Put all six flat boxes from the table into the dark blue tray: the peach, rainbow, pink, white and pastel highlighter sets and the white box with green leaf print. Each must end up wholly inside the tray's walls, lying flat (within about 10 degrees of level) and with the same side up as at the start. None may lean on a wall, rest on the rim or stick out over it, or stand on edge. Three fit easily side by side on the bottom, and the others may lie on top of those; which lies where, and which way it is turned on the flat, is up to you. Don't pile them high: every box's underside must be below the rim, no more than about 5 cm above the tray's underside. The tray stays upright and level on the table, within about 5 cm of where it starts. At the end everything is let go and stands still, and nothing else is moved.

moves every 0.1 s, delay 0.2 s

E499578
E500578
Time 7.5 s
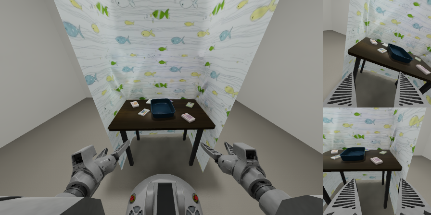C530 R568609340497542591600499504119e554565176 L442608335498542591593468517119e462564173 E500532

E500540
E500505
hold
R498500503496495496500 L502499503498507504500
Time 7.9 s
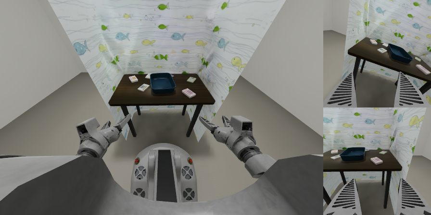C545 R568607340498542591600499503119e554564177 L441606336499542591594468516119e459562174 E500544

R495499506493489493500 L504499506496513509500
R493497509492486492500 L508495509497517511500e445524514
R492497510492487491500 L510494510497518510500e440523519
R492496511492487491500 L510496510496518511500
R492495511492486491500 L510495511496517511500
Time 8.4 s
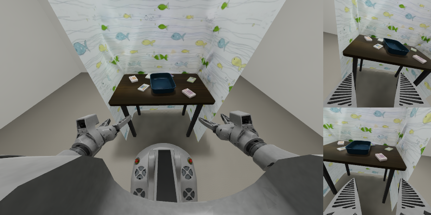C545 R567608341490551585598490517119e564575184 L442607337508548588598480502119e447568178 E500544

R493494511492486491500 L509495510497517511500
R494494511492486491500 L508495510497518511500
R496494512495485491500 L507496509496518511500e438502543
R499495509496492493500 L504496507498511507500e457495527
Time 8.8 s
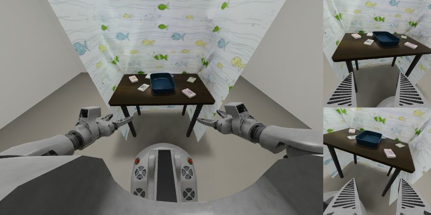C545 R564609343481563575591483537119e584590205 L445606341520555581598495479119e426576190 E500544

R498498507493493493500e590453552 L503498506498510508500
R498499507490491490500e599433562 L504499506496513510500
R499497509488487487500e599420577 L505498508496517512500e445474545
R500493510486483485500e591409585 L504496509496517512500e446461544
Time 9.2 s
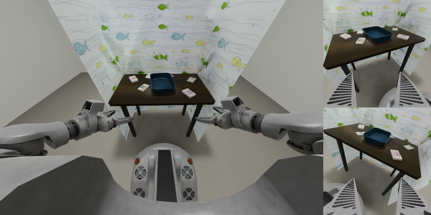C545 R561609344476568569585479549119e605587221 L447605343527561574593504462119e408574202 E500544

R500489513486482484500e576400585 L503498509496517512500
R501486516488482483500e554400577 L502498509496517512500
R501488517490483484500e531411563 L503497508496517512500
R499493514492484487500 L503497508496517512500e473443542
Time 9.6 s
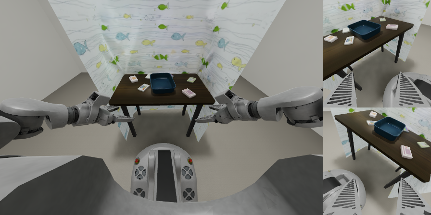C545 R560610345475581553572478566119e628566241 L450605346534571562580514442119e390561219 E500544

R499496511492486489500 L503497508496517512500e480439542
R498497509492487490500 L504499506495518512500
R500486518493485489500e495490561 L504500506495518512500
R500479523492482487500e493482567 L502500508496517513500
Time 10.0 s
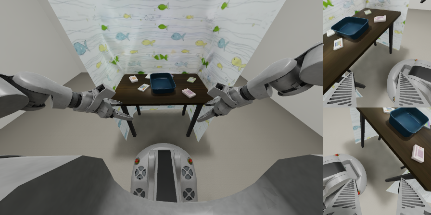C545 R560612345478590537554480582119e635543260 L452604350535579550561521424119e380541235 E500544

R498477524490479485500e488473574 L502499508496517513500
R499474525489476483500e483468580 L501498509496517512500
R500472524487473481500e479460582 L500498509497517512500e505490542
R502470524486471478500e476451582 L500486518499518512500e502504547
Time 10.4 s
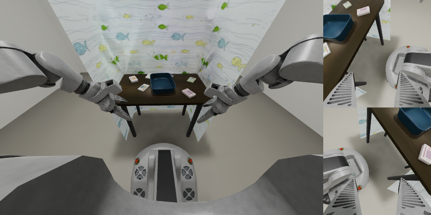C545 R560615346479594528545484588119e633544270 L454606350532588535538521410119e380524250 E500544

R506470523486470476500e472442581 L500479524500521514500e502510556
R512470522486469473500e470435578 L502478525499524516500e505509565
R519471521486469472500e467424572 L504476525498528517500e509489571
R528474525489469473500e471422558 L505475526498531519500e514464576
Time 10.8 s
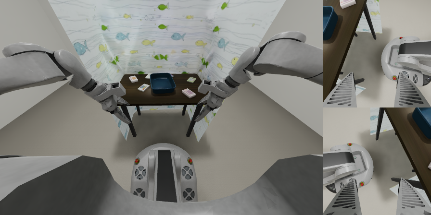C545 R555615348480597514529492595119e629542284 L454610350528593524524518405119e381524261 E500544

R535476531493470475500e475424544 L502474526497533522500e520444577
R540479537498471481500e483438526 L497474526497535524500e528424577
R536482541502473488500e491457511 L491474525497536527500e536411576
R524488537504478496500 L484474525497538530500e545401573
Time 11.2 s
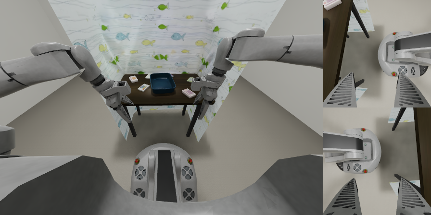C545 R561614351498600497498503600119e623528299 L458611352526595516506514401119e383524274 E500544

R521502525502481500500 L475474525497539532500e554394569
R526510518500482500495 L463477533499540531500e555399558
R529511517500482500495e502497496 L453479543502539529500e554409547
R528510517500482500491e500496499 L442483553505537524495e545428532
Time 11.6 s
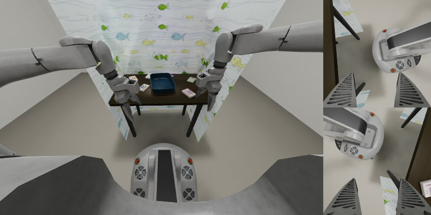C545 R573612364505600501467501594118e621519300 L466611353521598504480509402119e389514290 E500544

R525506521501483500492 L442487557506533516495e534452520
R517505514500488500495 L462487543505521508491e520473510
R516508510500489500500 L477498529503515502492
R520510511500487500500e495494506 L479508525501515500495
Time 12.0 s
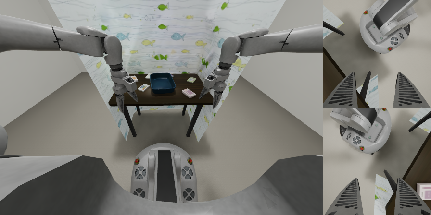C545 R584615371505600502447501585106e622519300 L451610366500600502442502418112e401497301 E500544

R518509510500488500500e493491507 L479512519500512500500
R516502515501488500500 L479514517500513501500e514499513
R515503515500487500500 L480514518500514500500e518498515
R517508510499488499500 L481507520501513500500
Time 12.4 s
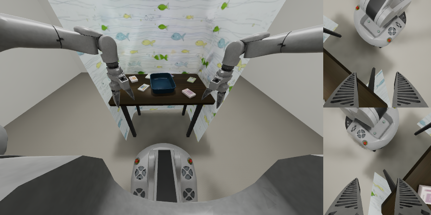C545 R592619376504600502434501575106e620518302 L443613374500600504428503431105e404497305 E500544

R508506506500493500500e493495508 L489503513501508500500
R506505505500494500500e493493506 L490507508500506501500
R507499508501494500500 L491507509500507501500e516499511
R507501508501494500500 L491507509500507500500e518498512
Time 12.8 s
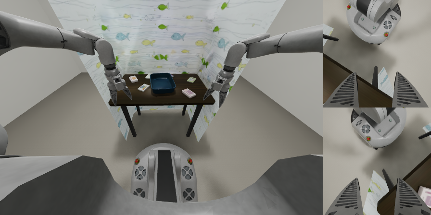C545 R598622379505600502425502566106e617519305 L436616380501600504419503442105e409497309 E500544

R508505504500495500500 L494501509500506500500
R505504503499496500500 L497500507500504500500
R503502503500496500500e493495507 L497503504500503500500
R502502502500497500500e494493505 L497503504500503500500
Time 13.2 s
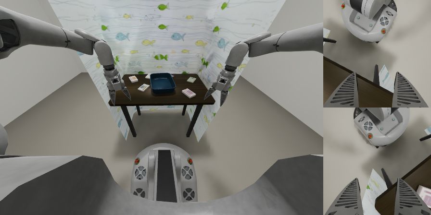C545 R601622382504600503420501561106e615519307 L432618383500600504414503449105e414497313 E500544

R501498504500497500500 L496503504500503500500e511500506
R501499504 L496503504500503500500e512500507
R502502502500497500500 L498500505500503500500
R500502501 L501500504
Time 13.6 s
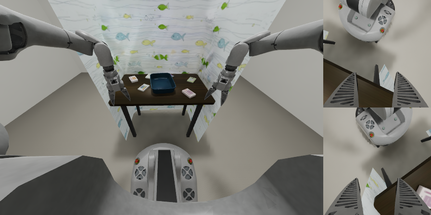C545 R603622384504600503418502558106e613518309 L430620384500600504412502452105e417499315 E500544

hold
hold
hold
hold
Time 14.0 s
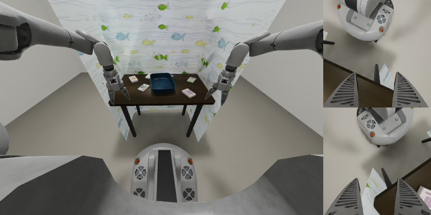C545 R604623384504600503417502556106e612519310 L430620385500600504411502454105e419499316 E500544

hold
B505500500
B510500500
B515500500
B519500501
B521500501
B522500501
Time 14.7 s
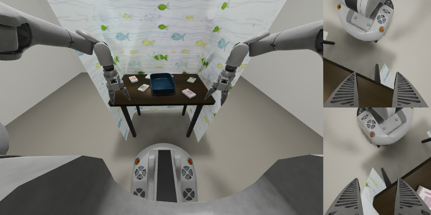C545 R603623384504600503417502556106e612519310 L430620385501600504411502454105e419499316 E500544

B522500501
B522500501
B522500501
B522500501
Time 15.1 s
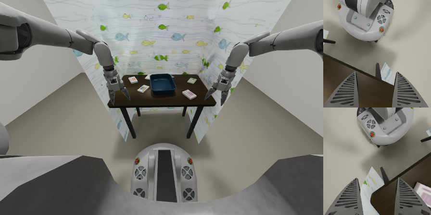C544 R600619379504600503417502556106e608514305 L427616381501600504411502454105e415495312 E500544

B522500501
B522500501
B522500501
B522501501
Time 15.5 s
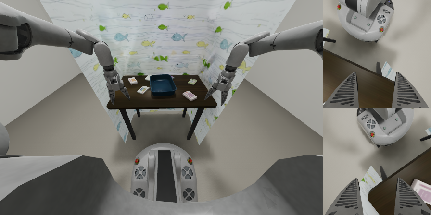C544 R603618382504600503417502556106e612514308 L430615384501600504411502454105e418494315 E500544

B522501502
B522501502
B522501501
B522501501
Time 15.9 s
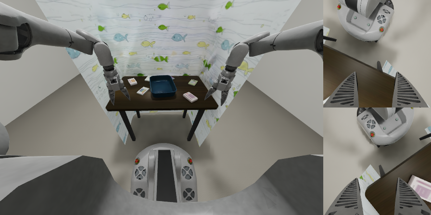C546 R603622382504600503418502557106e611518307 L430619386501600504411502455105e418498317 E500544

B522501501
B522501501
B522501502
B522501502
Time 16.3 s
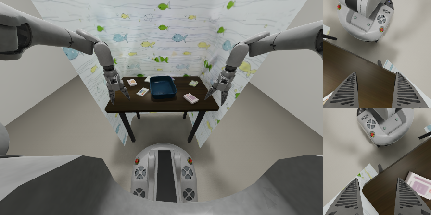C545 R601620381504600503417502556106e610516307 L428617383501600504411502454105e417496314 E500544

B522501501
B522501501
B522501501
B522501501
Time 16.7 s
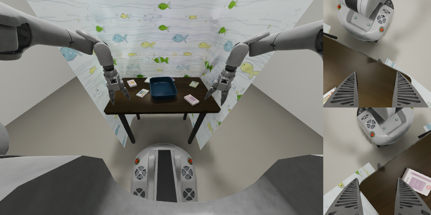C544 R601619381504600503417502555106e611515307 L428616381501600504411502454105e417495312 E500544

B522502501
B522502501
B522502502
B522501502
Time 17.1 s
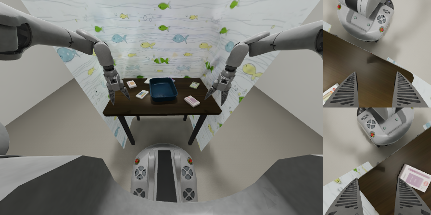C544 R604621383504600503417502556106e612516309 L430618386501600504411502454105e419497317 E500544

B522501502
B522501501
B522501501
B522501501
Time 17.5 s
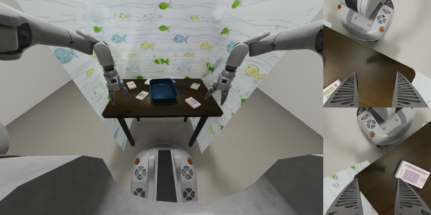C544 R606622385504600503417502556106e614518310 L432619387501600504411502454105e421498318 E500544

B522501501
B522502501
B522502501
B522502501
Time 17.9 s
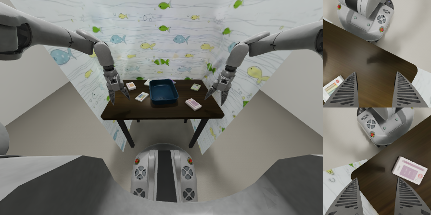C545 R600621379504600503417502555106e609517305 L426618379501600504411502454105e415497310 E500544

B522501502
B522501502
B522501501
B522501501
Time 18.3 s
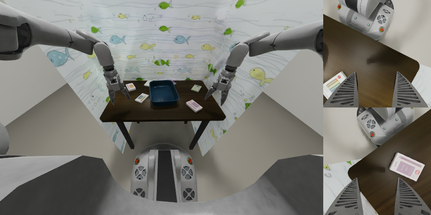C544 R603619379504600503418502557106e611514305 L430616382501600504411502455105e418495314 E500544

B522501501
B522501501
B522502502
B522502502
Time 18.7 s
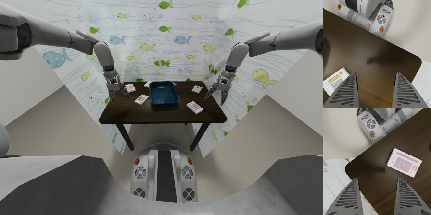C545 R601622379504600503417502556106e610518305 L428619380501600504411502454105e416498311 E500544

B522502501
B522501501
B522501501
B522501501
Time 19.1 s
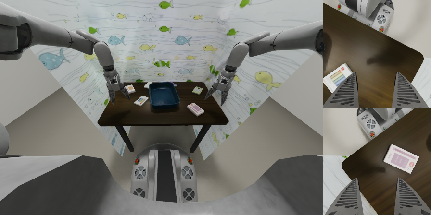C544 R602618383504600503417502555106e612514309 L429615384501600504412502453105e418494315 E500544

B522501502
B522501501
B522501502
B522502502
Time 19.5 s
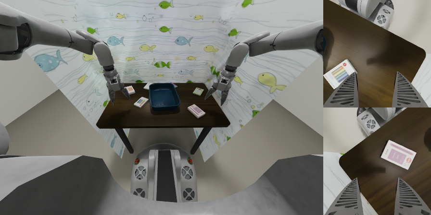C545 R603618382504600503417502556106e611514307 L429615384501600504411502454105e418494315 E500544

B522502501
B522502501
B522501501
B522501501
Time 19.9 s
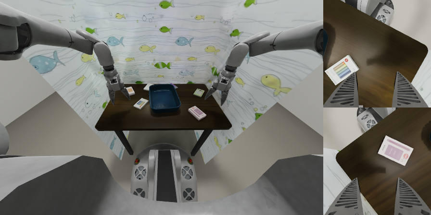C545 R604615385504600503417502555106e613511310 L430612385501600504412502453105e419491316 E500544

B522501501
B522501501
B522501502
B522502502
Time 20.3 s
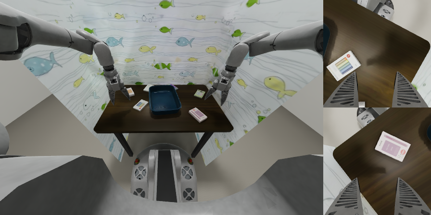C544 R600623378504600503417502556106e609518304 L426620379501600504411502454105e415499310 E500544

B522502501
B522502501
B522501501
B522501501
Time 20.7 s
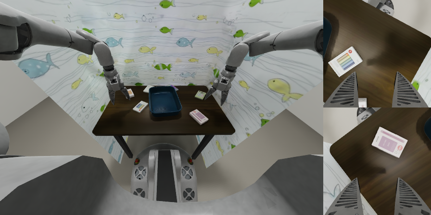C544 R605618384504600503417502556106e614514310 L432615385501600504411502454105e421494316 E500544

B522501501
B522501501
B522501502
B522501502
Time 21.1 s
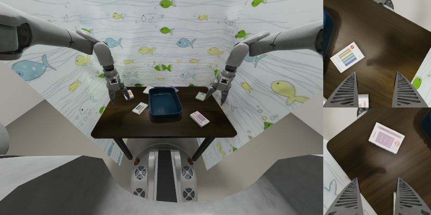C545 R601620381504600503417502556106e610515307 L428617383501600504411502454105e416496314 E500544

B522502501
B522502501
B522502501
B522501501
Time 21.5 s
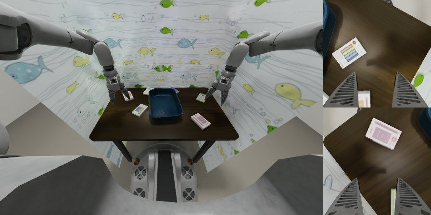C544 R603619382504600503417502556106e611515308 L429616385501600504411502454105e418495316 E500544

B522501502
B522501502
B522501501
B522501501
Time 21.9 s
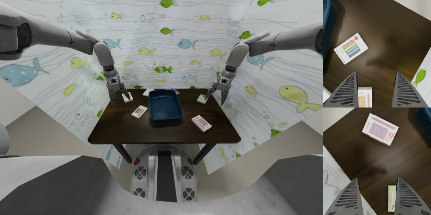C545 R601620381504600503416502555106e610516307 L427617380501600504412502453105e417496311 E500544

B522502501
B522502501
B522502502
B522501502
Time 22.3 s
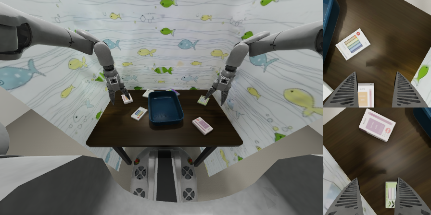C545 R604621384504600503417502556106e613516310 L430618385501600504411502454105e419497316 E500544

B522501502
B522501501
B522501501
B522501501
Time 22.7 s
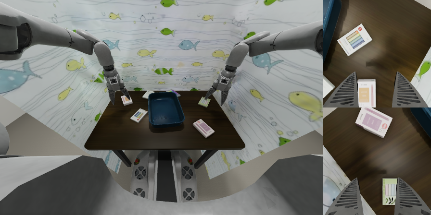C544 R602619383504600503416502555106e612515309 L429616383501600504412502453105e418495314 E500544

B522501501
B522502502
B522502502
B522502501
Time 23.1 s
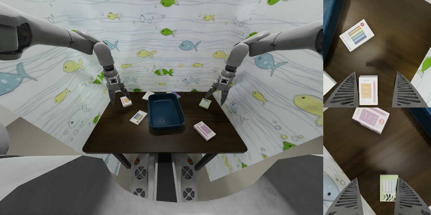C545 R603620383504600503417502556106e612516309 L430617384501600504411502454105e418496315 E500544

B522501501
B522501501
B522501501
B522501501
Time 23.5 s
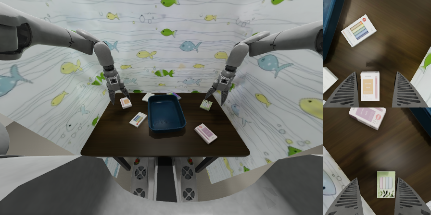C544 R602618382504600503417502555106e611514308 L429615383501600504412502453105e418494314 E500544

B522501501
B522502502
B522502502
B522502501
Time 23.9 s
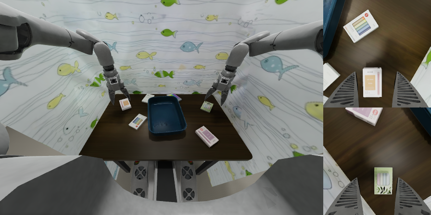C544 R600618381504600503417502555106e609514307 L426615382501600504411502454105e415494313 E500544

B522501501
B522501501
B517501501
B512501501
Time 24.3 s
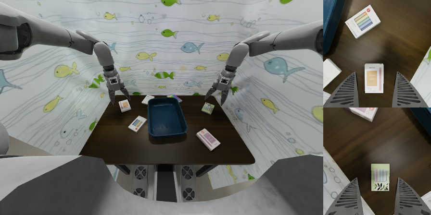C544 R603618380504600503417502556106e612514306 L430615382501600504411502454105e418494313 E500544

B507501501
hold
hold
hold
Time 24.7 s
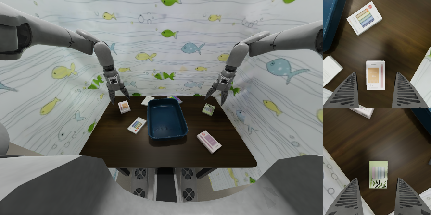C544 R602620382504600503417502556106e611516308 L429617383501600504411502454105e418497314 E500544

hold
R498516500 L500515503
R496532499 L500529506
R497539499 L499537504
R498538498 L500536502
R499533499 L499531500
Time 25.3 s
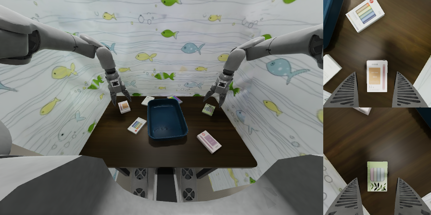C544 R601627382504600504417501555106e610519309 L429624385501600505412503453105e419500316 E500544

R500529499 L499527499e501517504
R500520500 L499519499e499512502
R500514500 L496515498
R501506502500501500495e497509502 L495507500501499500495
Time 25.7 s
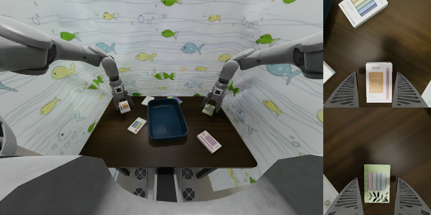C544 R600639382504600503417502555106e609525310 L430634386502600504411503454105e422507319 E500544

R501502502500501500495e498507501 L498503501501500500495
R503502498499501500491 L497500500500500501491
R503502498499500500491 L497499501500500501491
R501500499500500500491 L498500501500500500491
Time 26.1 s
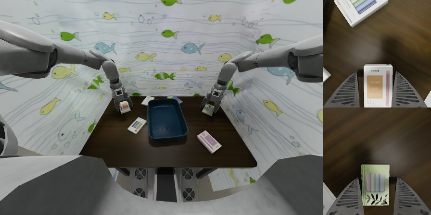C544 R600642382504600503417501556099e608527310 L430637385502600504411504454098e421509319 E500544

R499500499500500500491 L498500500500500500491
R501499501500500500491 L499500500500500500491
R503499502500501499491 L500500500500500500491
R501500500500500500491 L500500500500500500491
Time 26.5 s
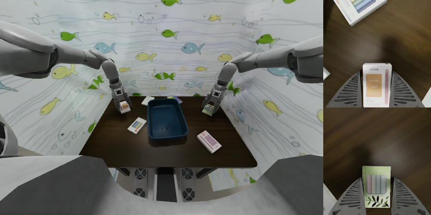C544 R600642382503600503417501556083e608528310 L429637386502600504412503454082e421509319 E500544

R499500500500500500491 L500500500500500500491
R499500500500500500491 L499500500500500501495
R499500500500500500495 L499500500500500501495
R499500500500500500495 L500500500500500500495
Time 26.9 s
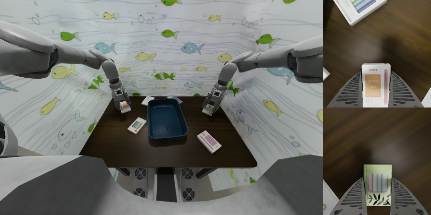C544 R601642382504600503417502556075e608528310 L429637385501600504411503454078e421509319 E500544

R499488500500501500495 L500495500500500500506
R498475500500501500506 L499490500
R491458501501504500500 L499487500
R484448501501507500500 L499487500
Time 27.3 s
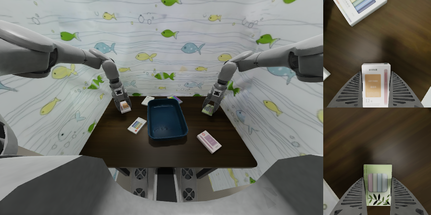C544 R600639381504600502417502555075e608526310 L429636385501600504411503454078e421509319 E500544

R466451499501511500500 L499487500
R452460497501514500500 L499487500
R440477494501516500500 L499485500
R437490493500518499500 L499484500
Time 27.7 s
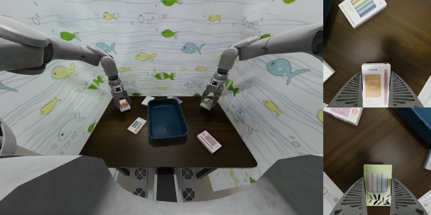C544 R588622380504600502423501564075e611515308 L429632386501600505411503454078e420506318 E500544

R434497492500518499500 L499483500
R432499493500517499500 L499482500
R432500493500517499500 L499482500
R432502492500517499500 L498482500
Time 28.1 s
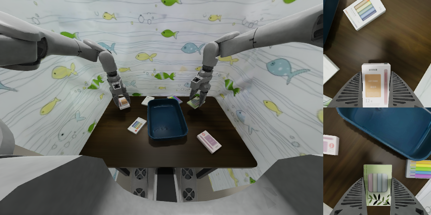C544 R562618377504600501441501581075e605509312 L430626386501600504411503454078e419503317 E500544

R432504490500517499500 L498483499
R433504489499517499500 L498484499
R437504490499517499500 L499488499
R442504492500516499500 L498491500
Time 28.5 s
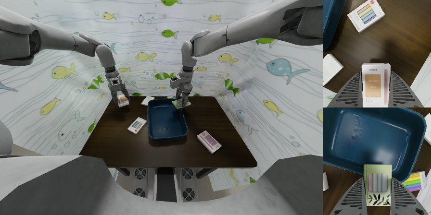C544 R533618373504600501462501593075e590508320 L430619386501600505411503454078e419500316 E500544

R452505492500514498500 L498493499
R460504492499512499500 L498492499e505492500
R472503494499508499500 L498492499e506491500
R482502496499506499500 L501489503
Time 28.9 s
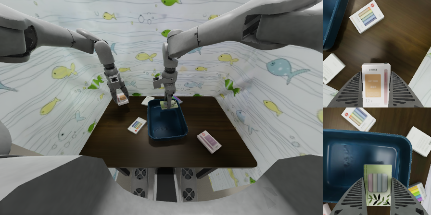C544 R510619371505600500482501598075e572511325 L429616385501600504412503454078e419498315 E500544

R491502497500503500500 L501493503
R497501497 L499498500
R501501498
hold
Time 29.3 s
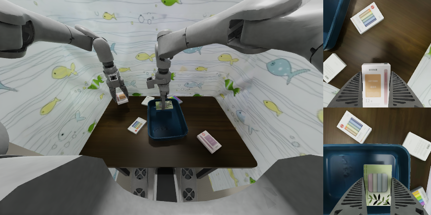C544 R503619370505600499488501599075e564513326 L429613386502600505411503454078e420496315 E500544

hold
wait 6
R500515499
R501531499499501499500
R501538498
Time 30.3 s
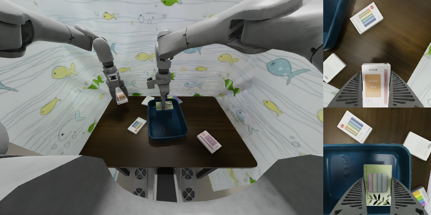C544 R503620370505600499489501599075e564514326 L429613385501600504411503454078e420495315 E500544

R502538499
R501534499
R501530499
R501521500 Le506496502
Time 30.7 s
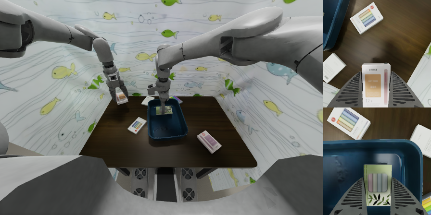C544 R503633369505600498491503600075e562522326 L429613385501600504411503454078e420495315 E500544

R501514500 Le507496502
R501507501501499500527 L504497503
R501504502501499499527 L504497503
R502502501500499499517e500505500 L502499501
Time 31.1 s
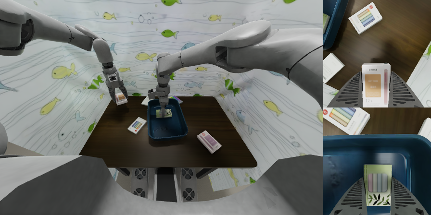C544 R503640369505600498491503600080e562527326 L428614385501600504412503453078e421495315 E500544

R502502501e501505500
hold
hold
hold
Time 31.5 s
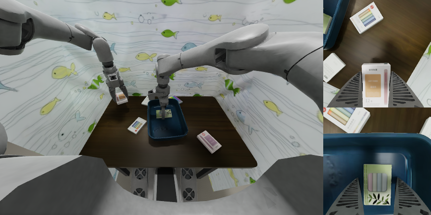C544 R503641369506600498490503599100e562528325 L429613385501600504412503453078e422494315 E500544

R501494501 L507500497500505500500
R500488501 L513500493500510500500
R500481502500501501500 L520500488500516500500
R501478503500503501500 L526500485500520500500
R502475504500506502500 L532499483500523500500
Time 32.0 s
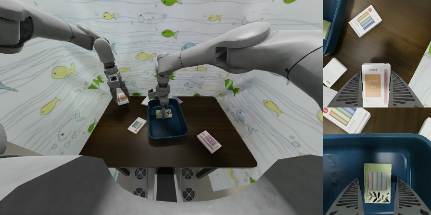C544 R504638369506600498490503599100e562527326 L432614383502600504408503461078e422493315 E500544

R502473504500507503500 L533499482500524500500
R506473510501510503500 L535499481500525500500
R510474516501512504500 L534500480500525500500
R513478520501513504500 L534500480500526500500
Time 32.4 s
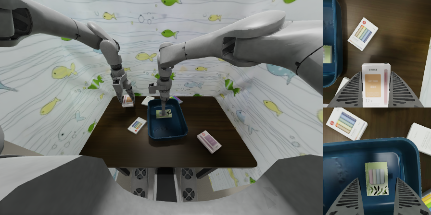C544 R504629370502600497498503600100e565522326 L444614376503600503400503492078e422490314 E500544

R515482523501514505500 L533501480500526500500
R516487525501515505500 L534502479500525500500
R518491526501516505500 L534503478500525501500
R518497525502516505500 L534502478500525501500
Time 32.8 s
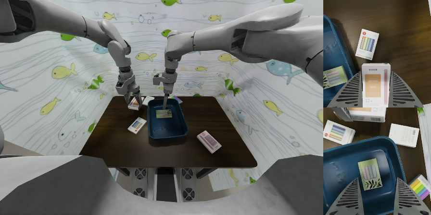C544 R507621378496600498516502599100e569520326 L457613368504600503404503527078e423487313 E500544

R519500525502515505500 L533502478499525500500
R520503525501515505500 L532503479499525500500
R519502526501515505500 L532504478500525501500
R518502525502515504500 L533504477500526501500
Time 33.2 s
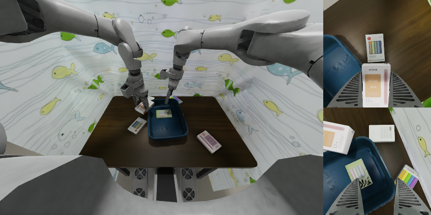C544 R513619389488599503536501593100e573523325 L470613360505600501419503558078e426488315 E500544

R517502524502515504500 L533504478499526501500e518499505
R517503522502515504500 L533504478499525501500e521497505
R517503521503514504500 L534501480500525500500
R515503517502512503500 L532500481500524500500
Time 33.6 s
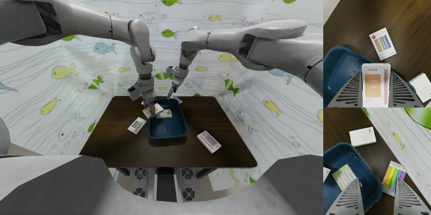C544 R519618400483598509555501584100e575527325 L483614351504600499444503583078e431489317 E500544

R513504514501511502500e503500499 L528504479499523501500e519498503
R509502512501509502500e503498500 L524504483500520501500e521491500
R507498515503507502500 L523500489501518500500
R504498511503505502500 L516499495501513500500
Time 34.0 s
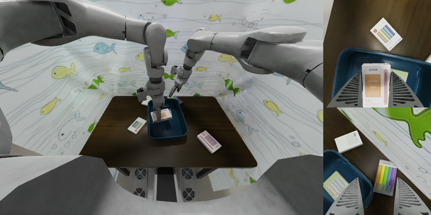C544 R524620407481597514568502573101e576529324 L494615344504600497473504596078e437489318 E500544

R504501507502504501500 L512500496501509499500e513486495
R501501503 L507500499501504499500e510486495
L505496503
L503498501
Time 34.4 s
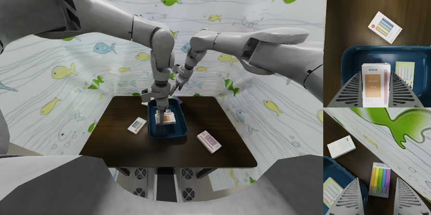C544 R525619411481596519573501569101e577530324 L498616341503600497489503599078e442486318 E500544

L502499501
L502499501
L502500501
L502500501
L502500501
L502500501
L502500501
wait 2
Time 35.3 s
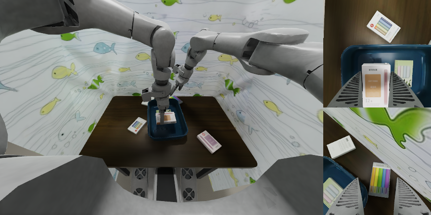C544 R525619411481596519573501568101e577530324 L499615341503600498490503599078e443484317 E500544

hold
L502515498
L504531496
L504538493
L503537493498499500500e517511505
L502532495e517506503
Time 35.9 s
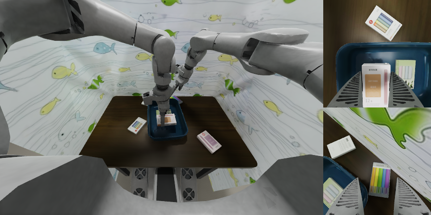C544 R525619411481596519573501568101e577530324 L500622341503600499490502599078e445488319 E500544

Re502492500 L504524500
Re502490501 L503516500
R501495505 L499513498
R500496505 L499507500500500500524
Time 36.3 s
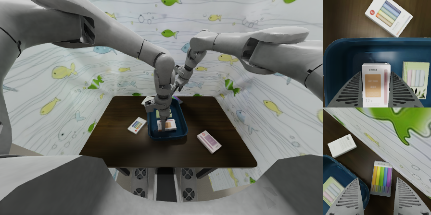C544 R525620410481597518573502568101e578529324 L501633340504600497489503599078e450492321 E500544

R501499502 L499503501501500500524e504497499
R502499502 L499501502501500500516e504496498
R501499502
R502500502
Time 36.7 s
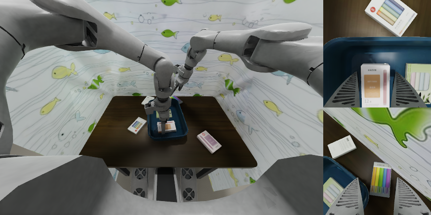C544 R525619411481596519573502568101e578527324 L501636340504600497488503599099e450493321 E500544

R502500502
R501500502
R506500491498501498500 L499494499
R511500481496501496500 L499488499
R519499466493503494500 L496482500500498500500
R523497457491504492500 L494478501500496500500
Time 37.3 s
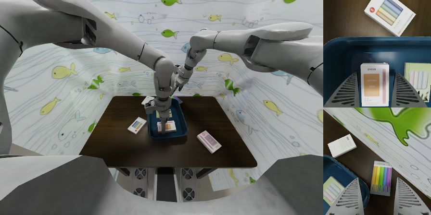C544 R526620408482597517574502568101e578527324 L501635340504600498489503599100e451491320 E500545

R528498448489504491500e513484497 L490475503500493500500e494478491
R529498445489504490500e515471496 L487473504500490500500e493476489
R532494448490504490500 L482474507501487500500
R530490451490504490500 L477476507502485500500
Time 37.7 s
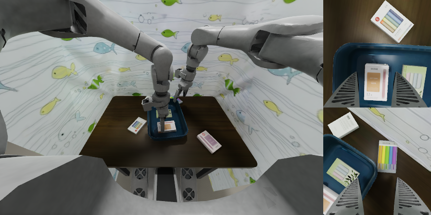C544 R534621388493600503577503563101e582523323 L498627339504600496481504598100e448486318 E500545

R530492449489505490500 L470482506501483501500
R528492451490504491500 L468486507500481501500
R527493450491504492500 L466491507500481500500
R528494448490504492500 L467493507501481500500
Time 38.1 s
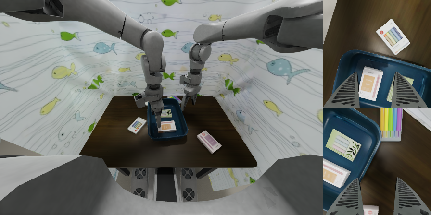C544 R546620365506599486582503557101e586511322 L490619340504600498460504592100e441479314 E500545

R527495450492503493500 L468495506501481500500e479491489
R527496448493502494500e508464487 L469496507501481500500
R526496448495502496500e515461481 L471497507501482499505
R524495449498501498500 L472498506501482499505
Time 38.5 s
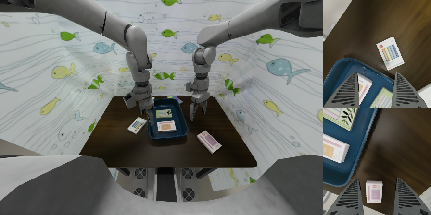C544 R558619342515594471585503553101e590500318 L477617341504600499437503578100e433476311 E500545

R523501452 L476499505501484500500
R521506456 L479499505501486500500
R513517470e519493485 L483499504501489499500
R508525483e510504495 L486499503500490499500
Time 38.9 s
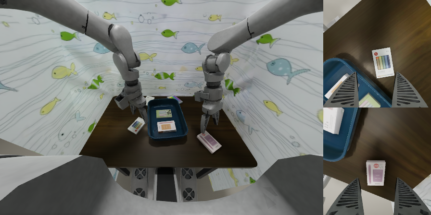C544 R568619320518592466585502552101e598489310 L466617343504600500421503561103e426475307 E500545

R504523494 L490499502500492500500
R502518496 L492499503500494500500
R502510499 L496499502500497500500
R503505500 L498499501
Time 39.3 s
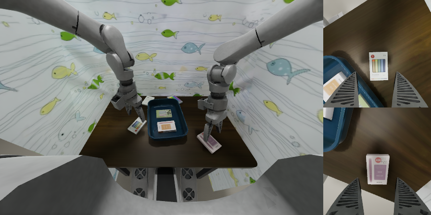C544 R570626314517593467586502552101e603490307 L462617343504600501414503551103e423475306 E500545

R503502501 Le495502499
R503502501 Le495502499
R503502501
R503502501
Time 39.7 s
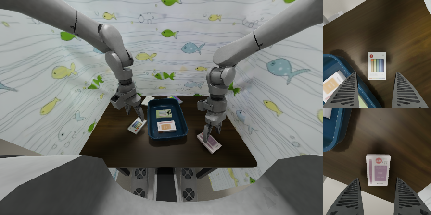C544 R570628313517593467586502552101e603491308 L461617344504600501413503549103e422475305 E500545

R503502501
R502501501
hold
hold
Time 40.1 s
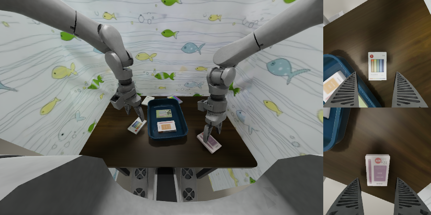C544 R570628313517593467586502551101e603491308 L461617344504600501413503549103e422476306 E500545

hold
R500509500 L500516501
R500518500500501500500 L500532502501499500500
R500521500 L500539503
R501520500 L499539501
R500518499 L498534500
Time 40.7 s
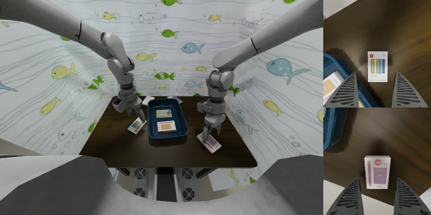C544 R570632314517593467586502551101e603493309 L462624345505600502412503548103e422479308 E500545

R499516499e504517503 L499530500
R499511500e505514501 L499521500e498517507
R498507499 L499515499e497513505
R499503500500501500495 L499508500500500500495
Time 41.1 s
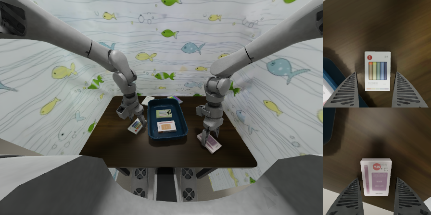C544 R571639313518593467586502550101e603498310 L461636345504600502412503548103e423487313 E500545

R498500501500500500495 L498504501501500500495
R497499501500500501491 L499501503501500500491
R497499500500500501491 L499500502501501500491
R497499501500500501491 L499500502500501500491
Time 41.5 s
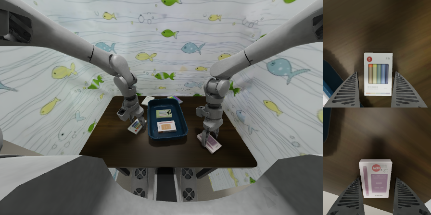C544 R572641313518593467587501550094e604500311 L461639344505600501412503548097e422490314 E500545

R498499501500500500491 L499500502500500500491
R498499501500500500491 L499500502501500501491
R498499501500500500491 L500501501501501501491
R498499500500500500495 L501501500500501500491
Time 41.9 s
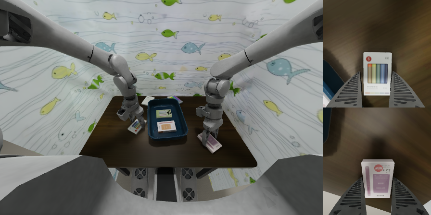C544 R571641313517593467587502550081e604500310 L461639345504600502412503548081e422490314 E500545

R497499500500500500495 L501500500500500500491
R497499500500500501495 L500500500500500500491
R497499500500500501506 L501500500500500500495
R497499500 L501500500500500500495
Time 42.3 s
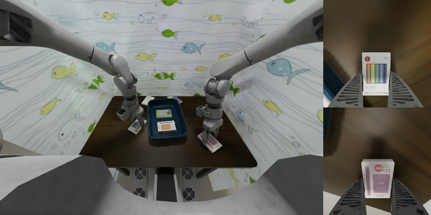C544 R572641314518593467587501550080e604500310 L461639345504600502412502548074e422490314 E500545

R497494500 L497491500500500500495
R497489500 L494481499500500499506
R498485500 L495466500
R498484499 L497457500
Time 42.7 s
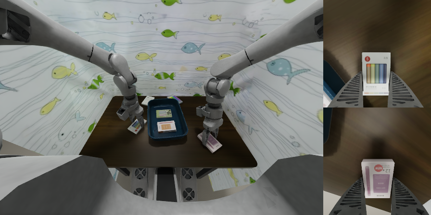C544 R571640314517593467587501550080e604500310 L460637345504600502412503548074e421488313 E500545

R499484499 L501450501501505500500
R499484499 L504447502501510501500
R500482499 L526467501501517500500
R500480498 L543489500501521500500e524500512
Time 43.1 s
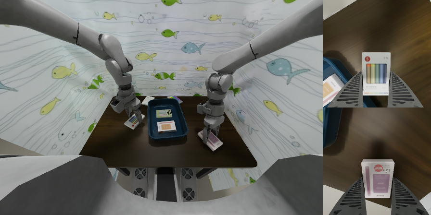C544 R571634314517593468587502550080e605496309 L460620344505600501414503551074e420480307 E500545

R500479498 L550503496500525501500e531508520
R500479499 L550507493499527502500
R500479499 L551507492499527502500
R500479499 L552507493499527501500
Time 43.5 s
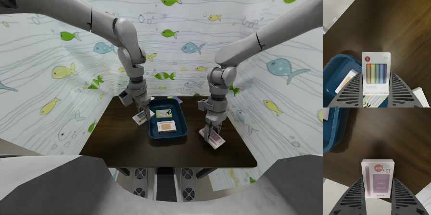C544 R571627314517593468587502550080e605492307 L477614344506600501433503575074e428477309 E500545

R500483498 L548506494499526501500
R500487498 L544506493499525501500
R500490498 L537506494500521501500e538500502
R500491498 L532505494500518501500e537494497
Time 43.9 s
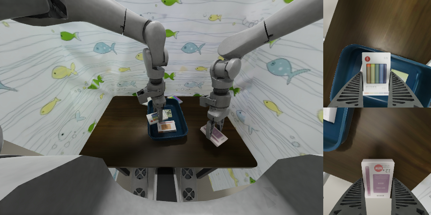C544 R571621314517593468587502550080e605488305 L496615343505600499465503594074e443481315 E500545

R499491498 L523501500501513501500
R499490497 L516500501501509500500
R499493498 L508500501501505500500
R499496498e496495500 L504500501e508495496
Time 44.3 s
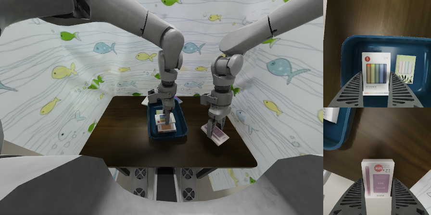C544 R571618314517593468587502550080e605486304 L506616341504600497486503599074e454481315 E500545

R499498497e496496501 L502500501e506495497
hold
hold
hold
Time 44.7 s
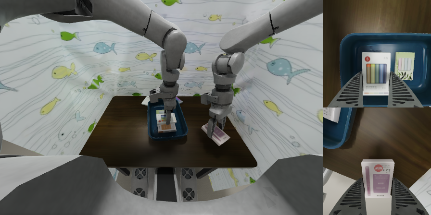C544 R571617314517593467587502550080e604484303 L508616342503600498489502599074e456480315 E500545

L501511497
L502523494
L501528494499501500500
L501528493
L500524497e509510504
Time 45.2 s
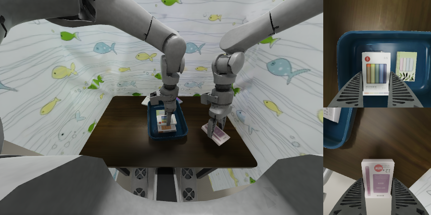C544 R571616314517593467587502550080e604484303 L509621341504600498489502599074e457482316 E500545

L500521500e509509503
Re495496501 L501514500
Re495495501 L500510500
L499506501500500500527
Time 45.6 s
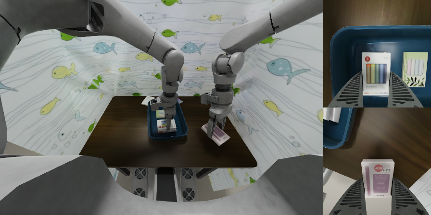C544 R571616313517593467587502550080e604484303 L509630339504600497489503599074e459486318 E500545

L500503501500500500527
L499501502500501500517
L499501501
L499501502
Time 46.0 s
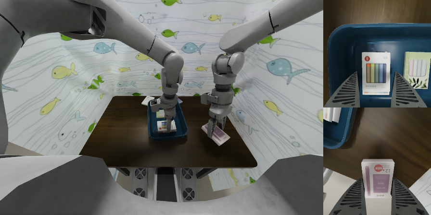C544 R571616314517593467587502550080e603483303 L509631339504600497489504599098e460488318 E500545

L499501502
L499501502
L499492502
L499482502
L497468506
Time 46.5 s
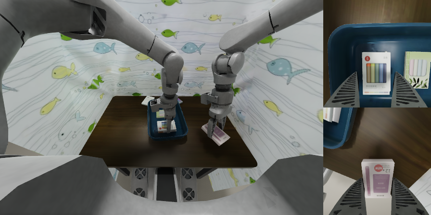C544 R571616314517593467587502550080e603483303 L509631339504600496490504599099e459487318 E500545

L495460509
R492500504500496500500 L486468526502496499500
R484500507500491500500 L478480540502491498500
R471501510499485500500 L473491548502485497500e483500501
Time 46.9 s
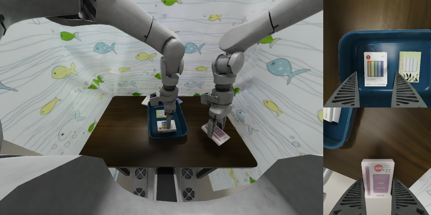C544 R570616314517593467586502551080e602483304 L508620341505600496489504599099e457481315 E500545

R465501511499482499500 L474497549502482495500e483505503
R460502512499479499500e454505525 L476498548502479494500
R458502513499477499500e451507523 L476499547502478494500
R456502514499476499500 L475501547503477494500
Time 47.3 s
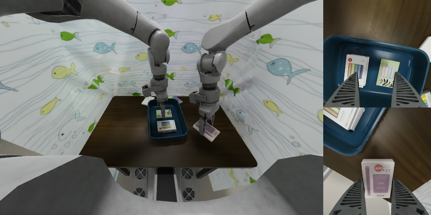C544 R559616319523593472574501567080e592485311 L498616359510600500470503595099e450481315 E500545

R456502514498477499500 L474502546503477494500
R456503513498477499500 L473502546503477494500
R456503512498477499500e453517511 L473502547504477495500
R456504511498477499500e454517507 L473502547504477495507
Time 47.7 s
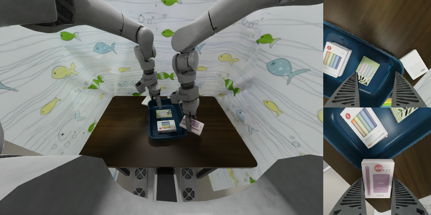C544 R542617326531593482548501588080e574490319 L490616377517598509442503581099e444485317 E500545

R454502513499477499500 L473502546505477495507
R458503511499478499500 L474502543505478496505
R460502509499479499500e463505496 L475503540504479497500
R467502507499482500500e468495492 L480503534504482498500
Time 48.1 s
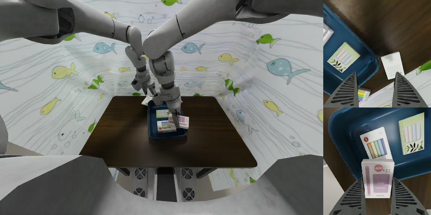C544 R525617333536593493517501598080e557496322 L481616396519596521419503559104e440490319 E500545

R469501508499484500500 L484503528504485498500e496514504
R480499508500489500500 L490502518503490499500e495510503
R485500504500493500500 L492503511501492499500
R494500502501497500500e492492494 L497502504500496499500
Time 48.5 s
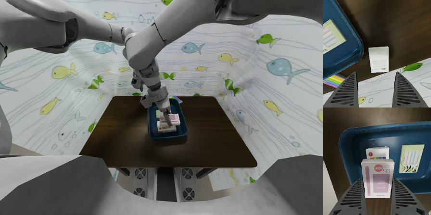C544 R514618337537593500494503600080e545496319 L474616409516594531408502539105e440495321 E500545

R497500501e495492496
R498499502
hold
hold
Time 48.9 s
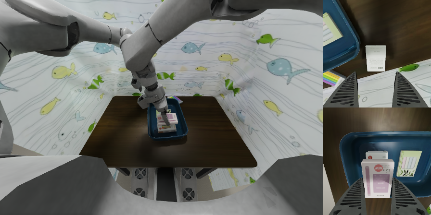C544 R512618338538593502489502599080e542494318 L472617411515594532406503534105e439497322 E500545

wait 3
R500508501 L502516502
R499517503 L504532503
R499522501499499501500 L504540502
R498522500 L502539500
R499518500 L500534500
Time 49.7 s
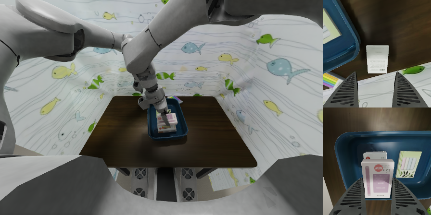C544 R512622339537593503489501599080e542497318 L474624412516593532406504534105e441501323 E500545

R500516501 L499530500
R500511500 L498522500e500514502
R500508500 L498515499e498510501
R499504500500500500521 L497509498500500501495
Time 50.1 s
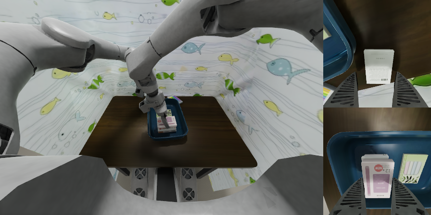C544 R512628339537593502489502599080e541501320 L475636413516593532406504534105e443508325 E500545

R500502500500500500521 L495504500500500501495
R500501500500500500514 L498500501501500501491
L498500501501500501491
L499500501500500500491
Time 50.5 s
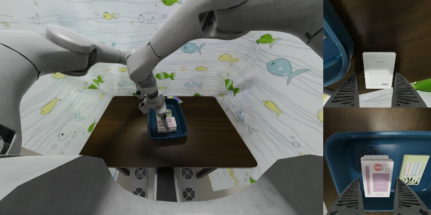C544 R511629339536593502489502599098e541502320 L475639412515593532406503534098e443511325 E500545

L499499501500500500491
L500499500500500500491
L500500499500500500491
L499499500500500500491
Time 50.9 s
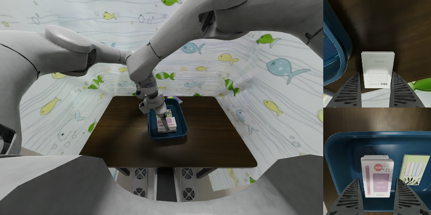C544 R511629339536593502489502599099e541503320 L474639413515593533406503534083e442511325 E500545

L500499500500500500491
L500500500500500500495
L500500500500500500495
R500493501 L500499500500500500495
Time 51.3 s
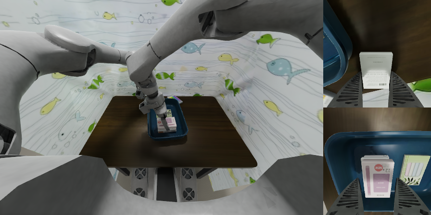C544 R511630339536593502489502599099e541502320 L474639412515593533406503534077e442511325 E500545

R500487501 L500499500500500500506
R501478504
R501471507e502476494
R504475519
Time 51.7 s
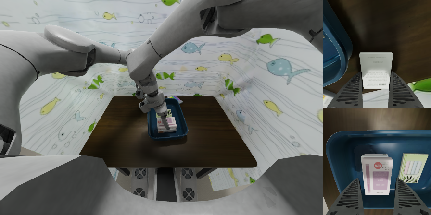C544 R512627339537593502489502599099e542500320 L474639412515593533406503534077e442511325 E500545

R508482529
R510491534500504503500 L498496502
R509497534499508505500 L496493505
R510500534500513508500 L495487506
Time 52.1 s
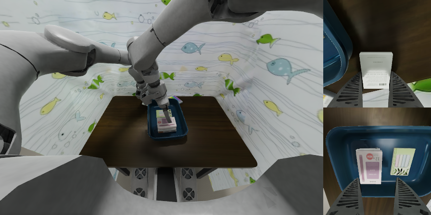C544 R514619347536593502489502599099e544495319 L474639412515593533406503534077e442511325 E500545

R509502533500517511500e531517512 L495483505
R511502533500520513500e535518511 L496474504500506501500
R511502532501522513500 L497467503500510501500
R510501532502522513500 L499461499501516501500
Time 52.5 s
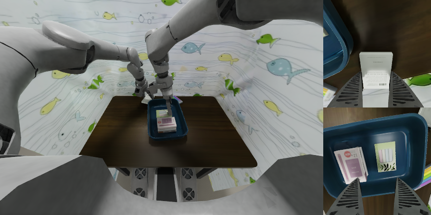C544 R517618361525597497508501600099e553498322 L473633413516593532406504535077e442508324 E500545

R510501533503522513500 L502459494501520501500
R511501533504523513500 L508466484501523501500
R512501533505523513500 L513473478501525501500
R513501533506522512500 L519484472501526500500
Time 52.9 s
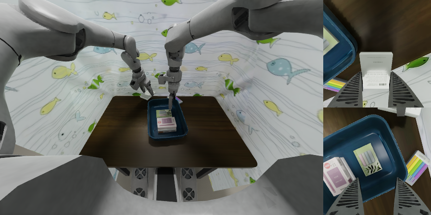C544 R520619376506600497537501593099e565504324 L474620411523593528417504556077e441499322 E500545

R513501533506522511500 L520492470501526500500
R512501530506521510500 L521497467501526500500
R511502528507521510500 L522498468501526500500
R508501524507518508500 L522498467501525500500
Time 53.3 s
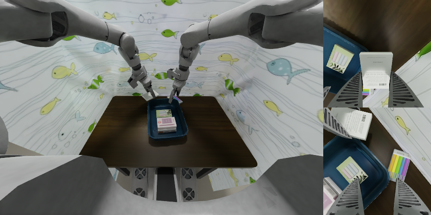C544 R523619390491599507563501578099e577510324 L481615399531593518443503582077e436490319 E500545

R507501521506514507500 L522499467500524501500
R502499514505510505500 L522499467500520501500
R500499509503507504500 L522500468501518501500e496494496
R497498504501503503500 L521501466501513500500e494494496
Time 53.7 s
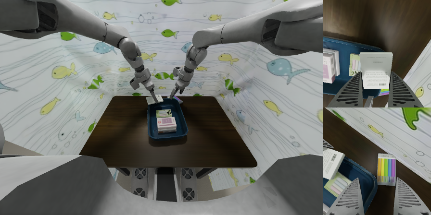C544 R526620401485597519579501561099e586514322 L490615385536593507473503596077e434487317 E500545

R497499502 L522500466500509500500
R496498501 L520499469500504500500
R496498501 L520499471
R496497501 L515500475
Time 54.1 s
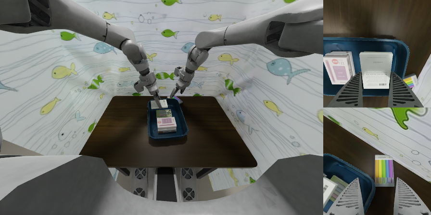C544 R527620402484596521581501558099e589515321 L499615372536593502489503599077e433484315 E500545

R496498500 L512500479
R496498500 L508500487
R495497501 L505500492
R495497501 L501500497
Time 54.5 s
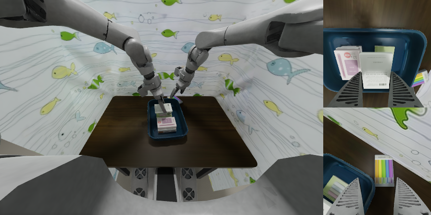C544 R527620402484596521581501558099e589515321 L505615363536593501489503599077e433482314 E500545

R495498501
R495498500
R495498500
R495498500
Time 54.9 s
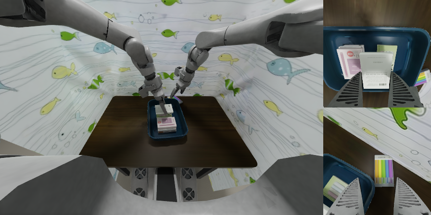C544 R527620403484596521582501558099e589515321 L506615361536593501489503599077e433481314 E500545

R495497500
R495497500
R496498500
R496498500
R496498500
R498499501
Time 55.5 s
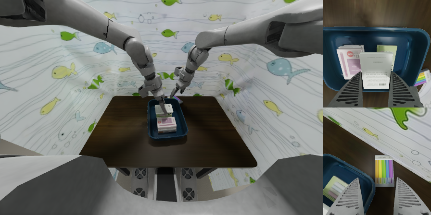C544 R526620402483596521582502558099e589515321 L506615361536593501489503599077e433481314 E500545

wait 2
B506501500
B511501500
B516501500
B519501500
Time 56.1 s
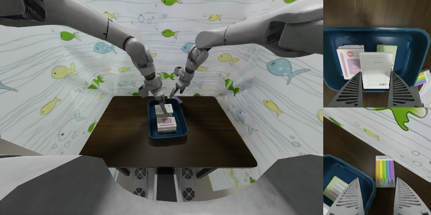C544 R526619403483596521582502558099e589515322 L506615361536593501489503599077e433481314 E500545

B521501500
B522501500
B522501500
B522501500
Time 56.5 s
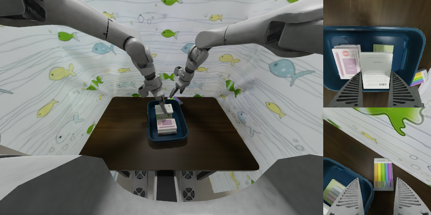C544 R525618403482596521581502558099e589513322 L506613362536593501489503599077e433480315 E500545

B517501500
B512501500
B507501500
hold
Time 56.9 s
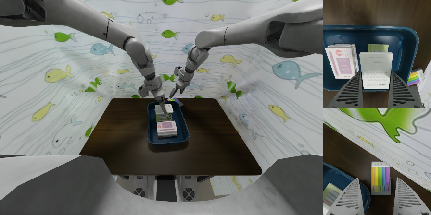C545 R526618402482596521581502558099e590514320 L506614360536593501489503599077e433480312 E500545

hold
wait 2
R497510512504500501500 L500512500
R494520525507500503500 L499524501500501500500
R496529518504500502500 L499530500
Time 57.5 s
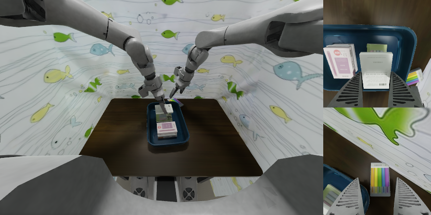C544 R524617405482596522581502558099e588513323 L505612363536593502489503599077e432479315 E500545

R500533507 L499531500
R501534500 L499528499
R502534499 L498527499
R502529499e497522500 L499523499
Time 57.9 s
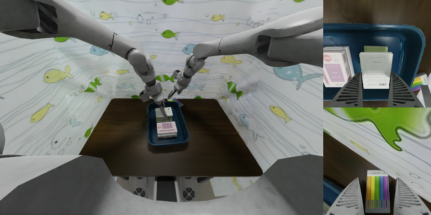C544 R522626412479594527581501559099e587519324 L505622364536593502489502599077e433484318 E500545

R503525498e498520499 L499520499
R503520495 L499514499
R504515496 L499510499
R502507499500500500495 L499506499500501501526
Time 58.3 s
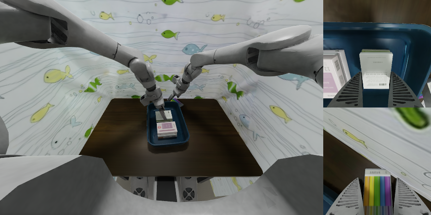C544 R522635412480594527581501559099e585526324 L505629364536593501489503599077e434489320 E500545

R501503499500500500495 L499504499500501501526
R501502499500500500491 L498503500499500500517
R502502499500500499491 L498503500
R503502499500500499491 L498503499
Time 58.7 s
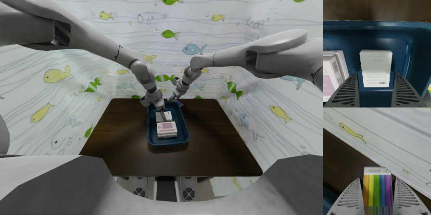C544 R522637412480594527581501559093e585527324 L505631364536593501490502599100e435490321 E500545

R503502499499501500491 L498502498
R503502499499501500491 L498502499
R503502499500500499491 L498502499
R503502499500500499495 L498502499
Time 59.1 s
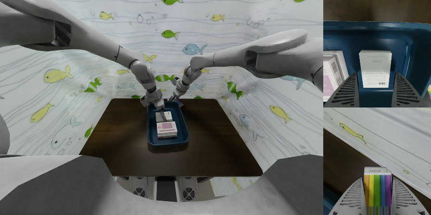C544 R522637412479594527581501559081e585527324 L505631364536593501490503599101e435490321 E500545

R503502499500500499495 L498502499
R509499498500500500495 L498495499
R515495497500500500506 L498489499
R517488497 L495479500500496501500
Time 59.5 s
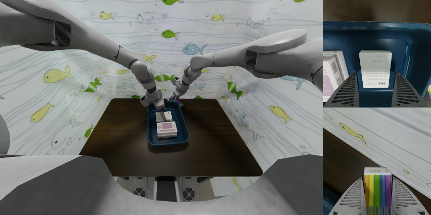C544 R522638412479594527581501559081e585527324 L505631364536593501490503599101e435490321 E500545

R516483498 L491472501500491502500
R513475498 L485469503500484503500
R510469497 L478470503499479504500
R505462497499498499500 L470477503498477505500
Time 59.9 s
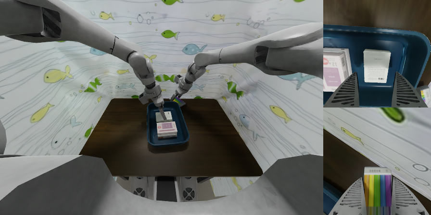C544 R526632412479594528581501559081e590524323 L503623363534594504481503598101e433485318 E500545

R502458497499495499500e503483499 L466482504498475505500e483493491
R494466488500490499500e506486497 L464488504498474505500e483497493
R490481477499486499500 L462493501497475505500
R483493467499482500500 L461497502497475504500
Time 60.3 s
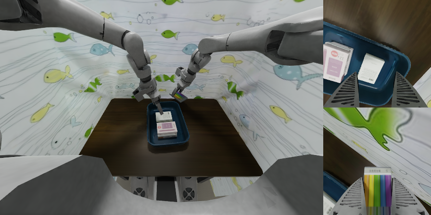C544 R526617410478594526577500564081e592517322 L492614365525596512449503586101e428479314 E500545

R481499463500480499500 L461498504497474504500
R478502461500479499500 L462499506496474503500
R476501462500478500500 L464498507496474502500
R476502462499478500500e506501497 L463499506496474502500
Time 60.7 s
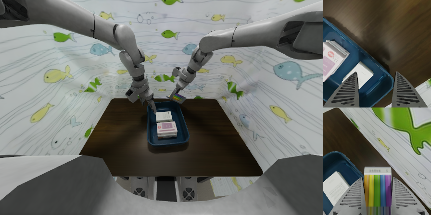C544 R519614396473594519558500582081e596513320 L478613364514598513422503563101e424478312 E500545

R477502462499478500500e504503498 L464499506497474502500
R476504460499479500500 L464499506496474502500e489505498
R476504461499478500500 L464498506496474501500e488506498
R479504465500479500500 L465501504495474500500
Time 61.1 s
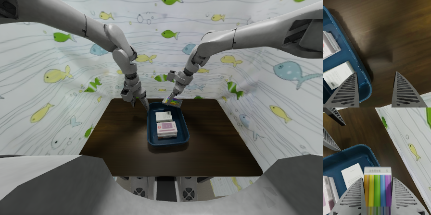C544 R510614381468594509529500596081e597512319 L464613366506599511405503530101e423478311 E500545

R480502468500480500500 L467501504496475500500
R483502472500483500500 L473499505497479500500
R486502477500486499500 L477499504497482500500
R491503484500490499500 L484500503498487500500
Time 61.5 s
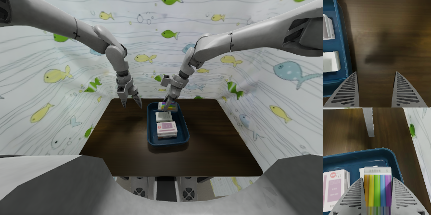C544 R502615367466594500501501600081e596511320 L451613368503600506400503496101e419480311 E500545

R495503489500493500500e498505502 L489501502499491500500
R499502494499497500500e500506500 L495501500499496499500
R500502496
R502502499
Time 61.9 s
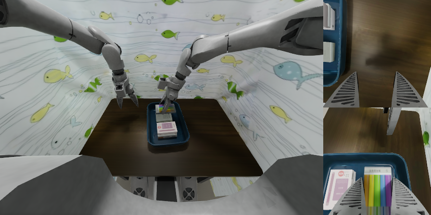C544 R499615361467594496488500599081e595510320 L446613369502600504402502481101e418481310 E500545

R502501500
R502501500
R502501500
R502501500
R502501500
R502501500
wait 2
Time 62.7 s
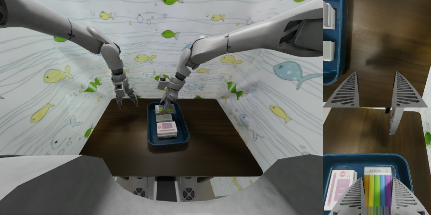C544 R499616361467594495488501599081e595511320 L445613369502600504402503480101e418481310 E500545

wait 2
R499511501
R498522501
R498527501
R498527499
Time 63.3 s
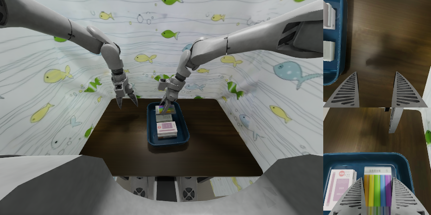C544 R499618361467594495488501599081e595513321 L446613369502600504402503480101e418481310 E500545

R499524499
R499521499
R500515499
R500511499
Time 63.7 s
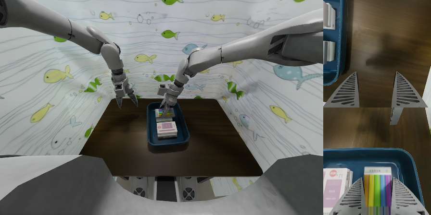C544 R499627361467594495488501599081e593518321 L446613369502600504402503480101e418481310 E500545

R500506499500499500525
R500503499500499500525
R500502499500499500516
R500502499
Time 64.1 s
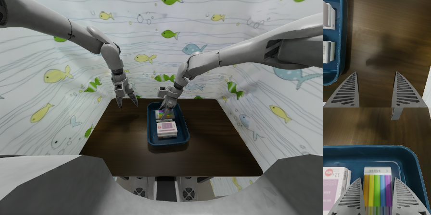C544 R499630361467594495488501599095e593520321 L445613369502600504402503480101e418481310 E500545

R500502499
R500502499
R500502499
R500484498
R500466498
R506448498e511480494
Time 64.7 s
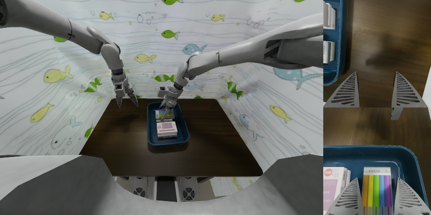C544 R498629361467594495487501599104e593519321 L446613369502600504402503480101e418481310 E500545

R510438497e516478491
R515454496
R514469497
R508484498
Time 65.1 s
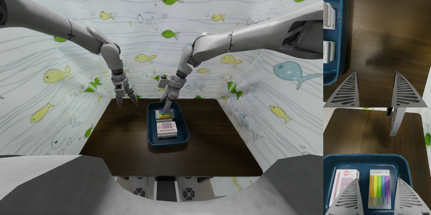C544 R501611359467594494487502599104e597512319 L446613369502600504402503480101e418481310 E500545

R503493500
R500498499
hold
hold
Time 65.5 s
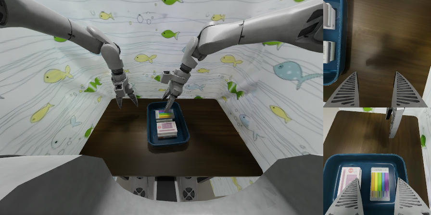C544 R504605359467594495487501599104e600509318 L446613369502600504402503480101e418481310 E500545

hold
hold
hold
hold
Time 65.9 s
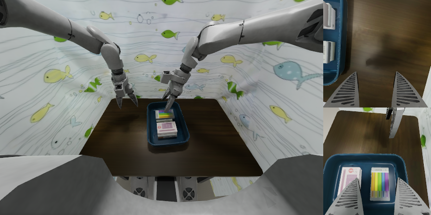C544 R504605359467594495487501599104e600508317 L446613369502600504402503480101e418481310 E500545

hold
hold
hold
hold
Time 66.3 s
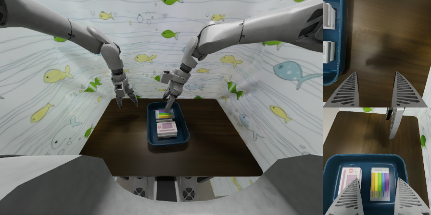C544 R503605359467594495487501599104e600508317 L446613369502600504402503480101e418481310 E500545

hold
hold
hold
hold
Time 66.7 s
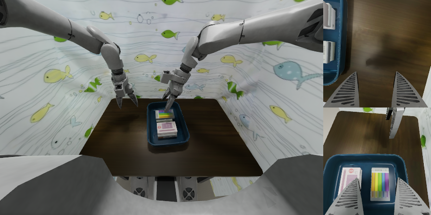C544 R503605359467594495487501599104e600508317 L446613369502600504402503480101e418481310 E500545

done
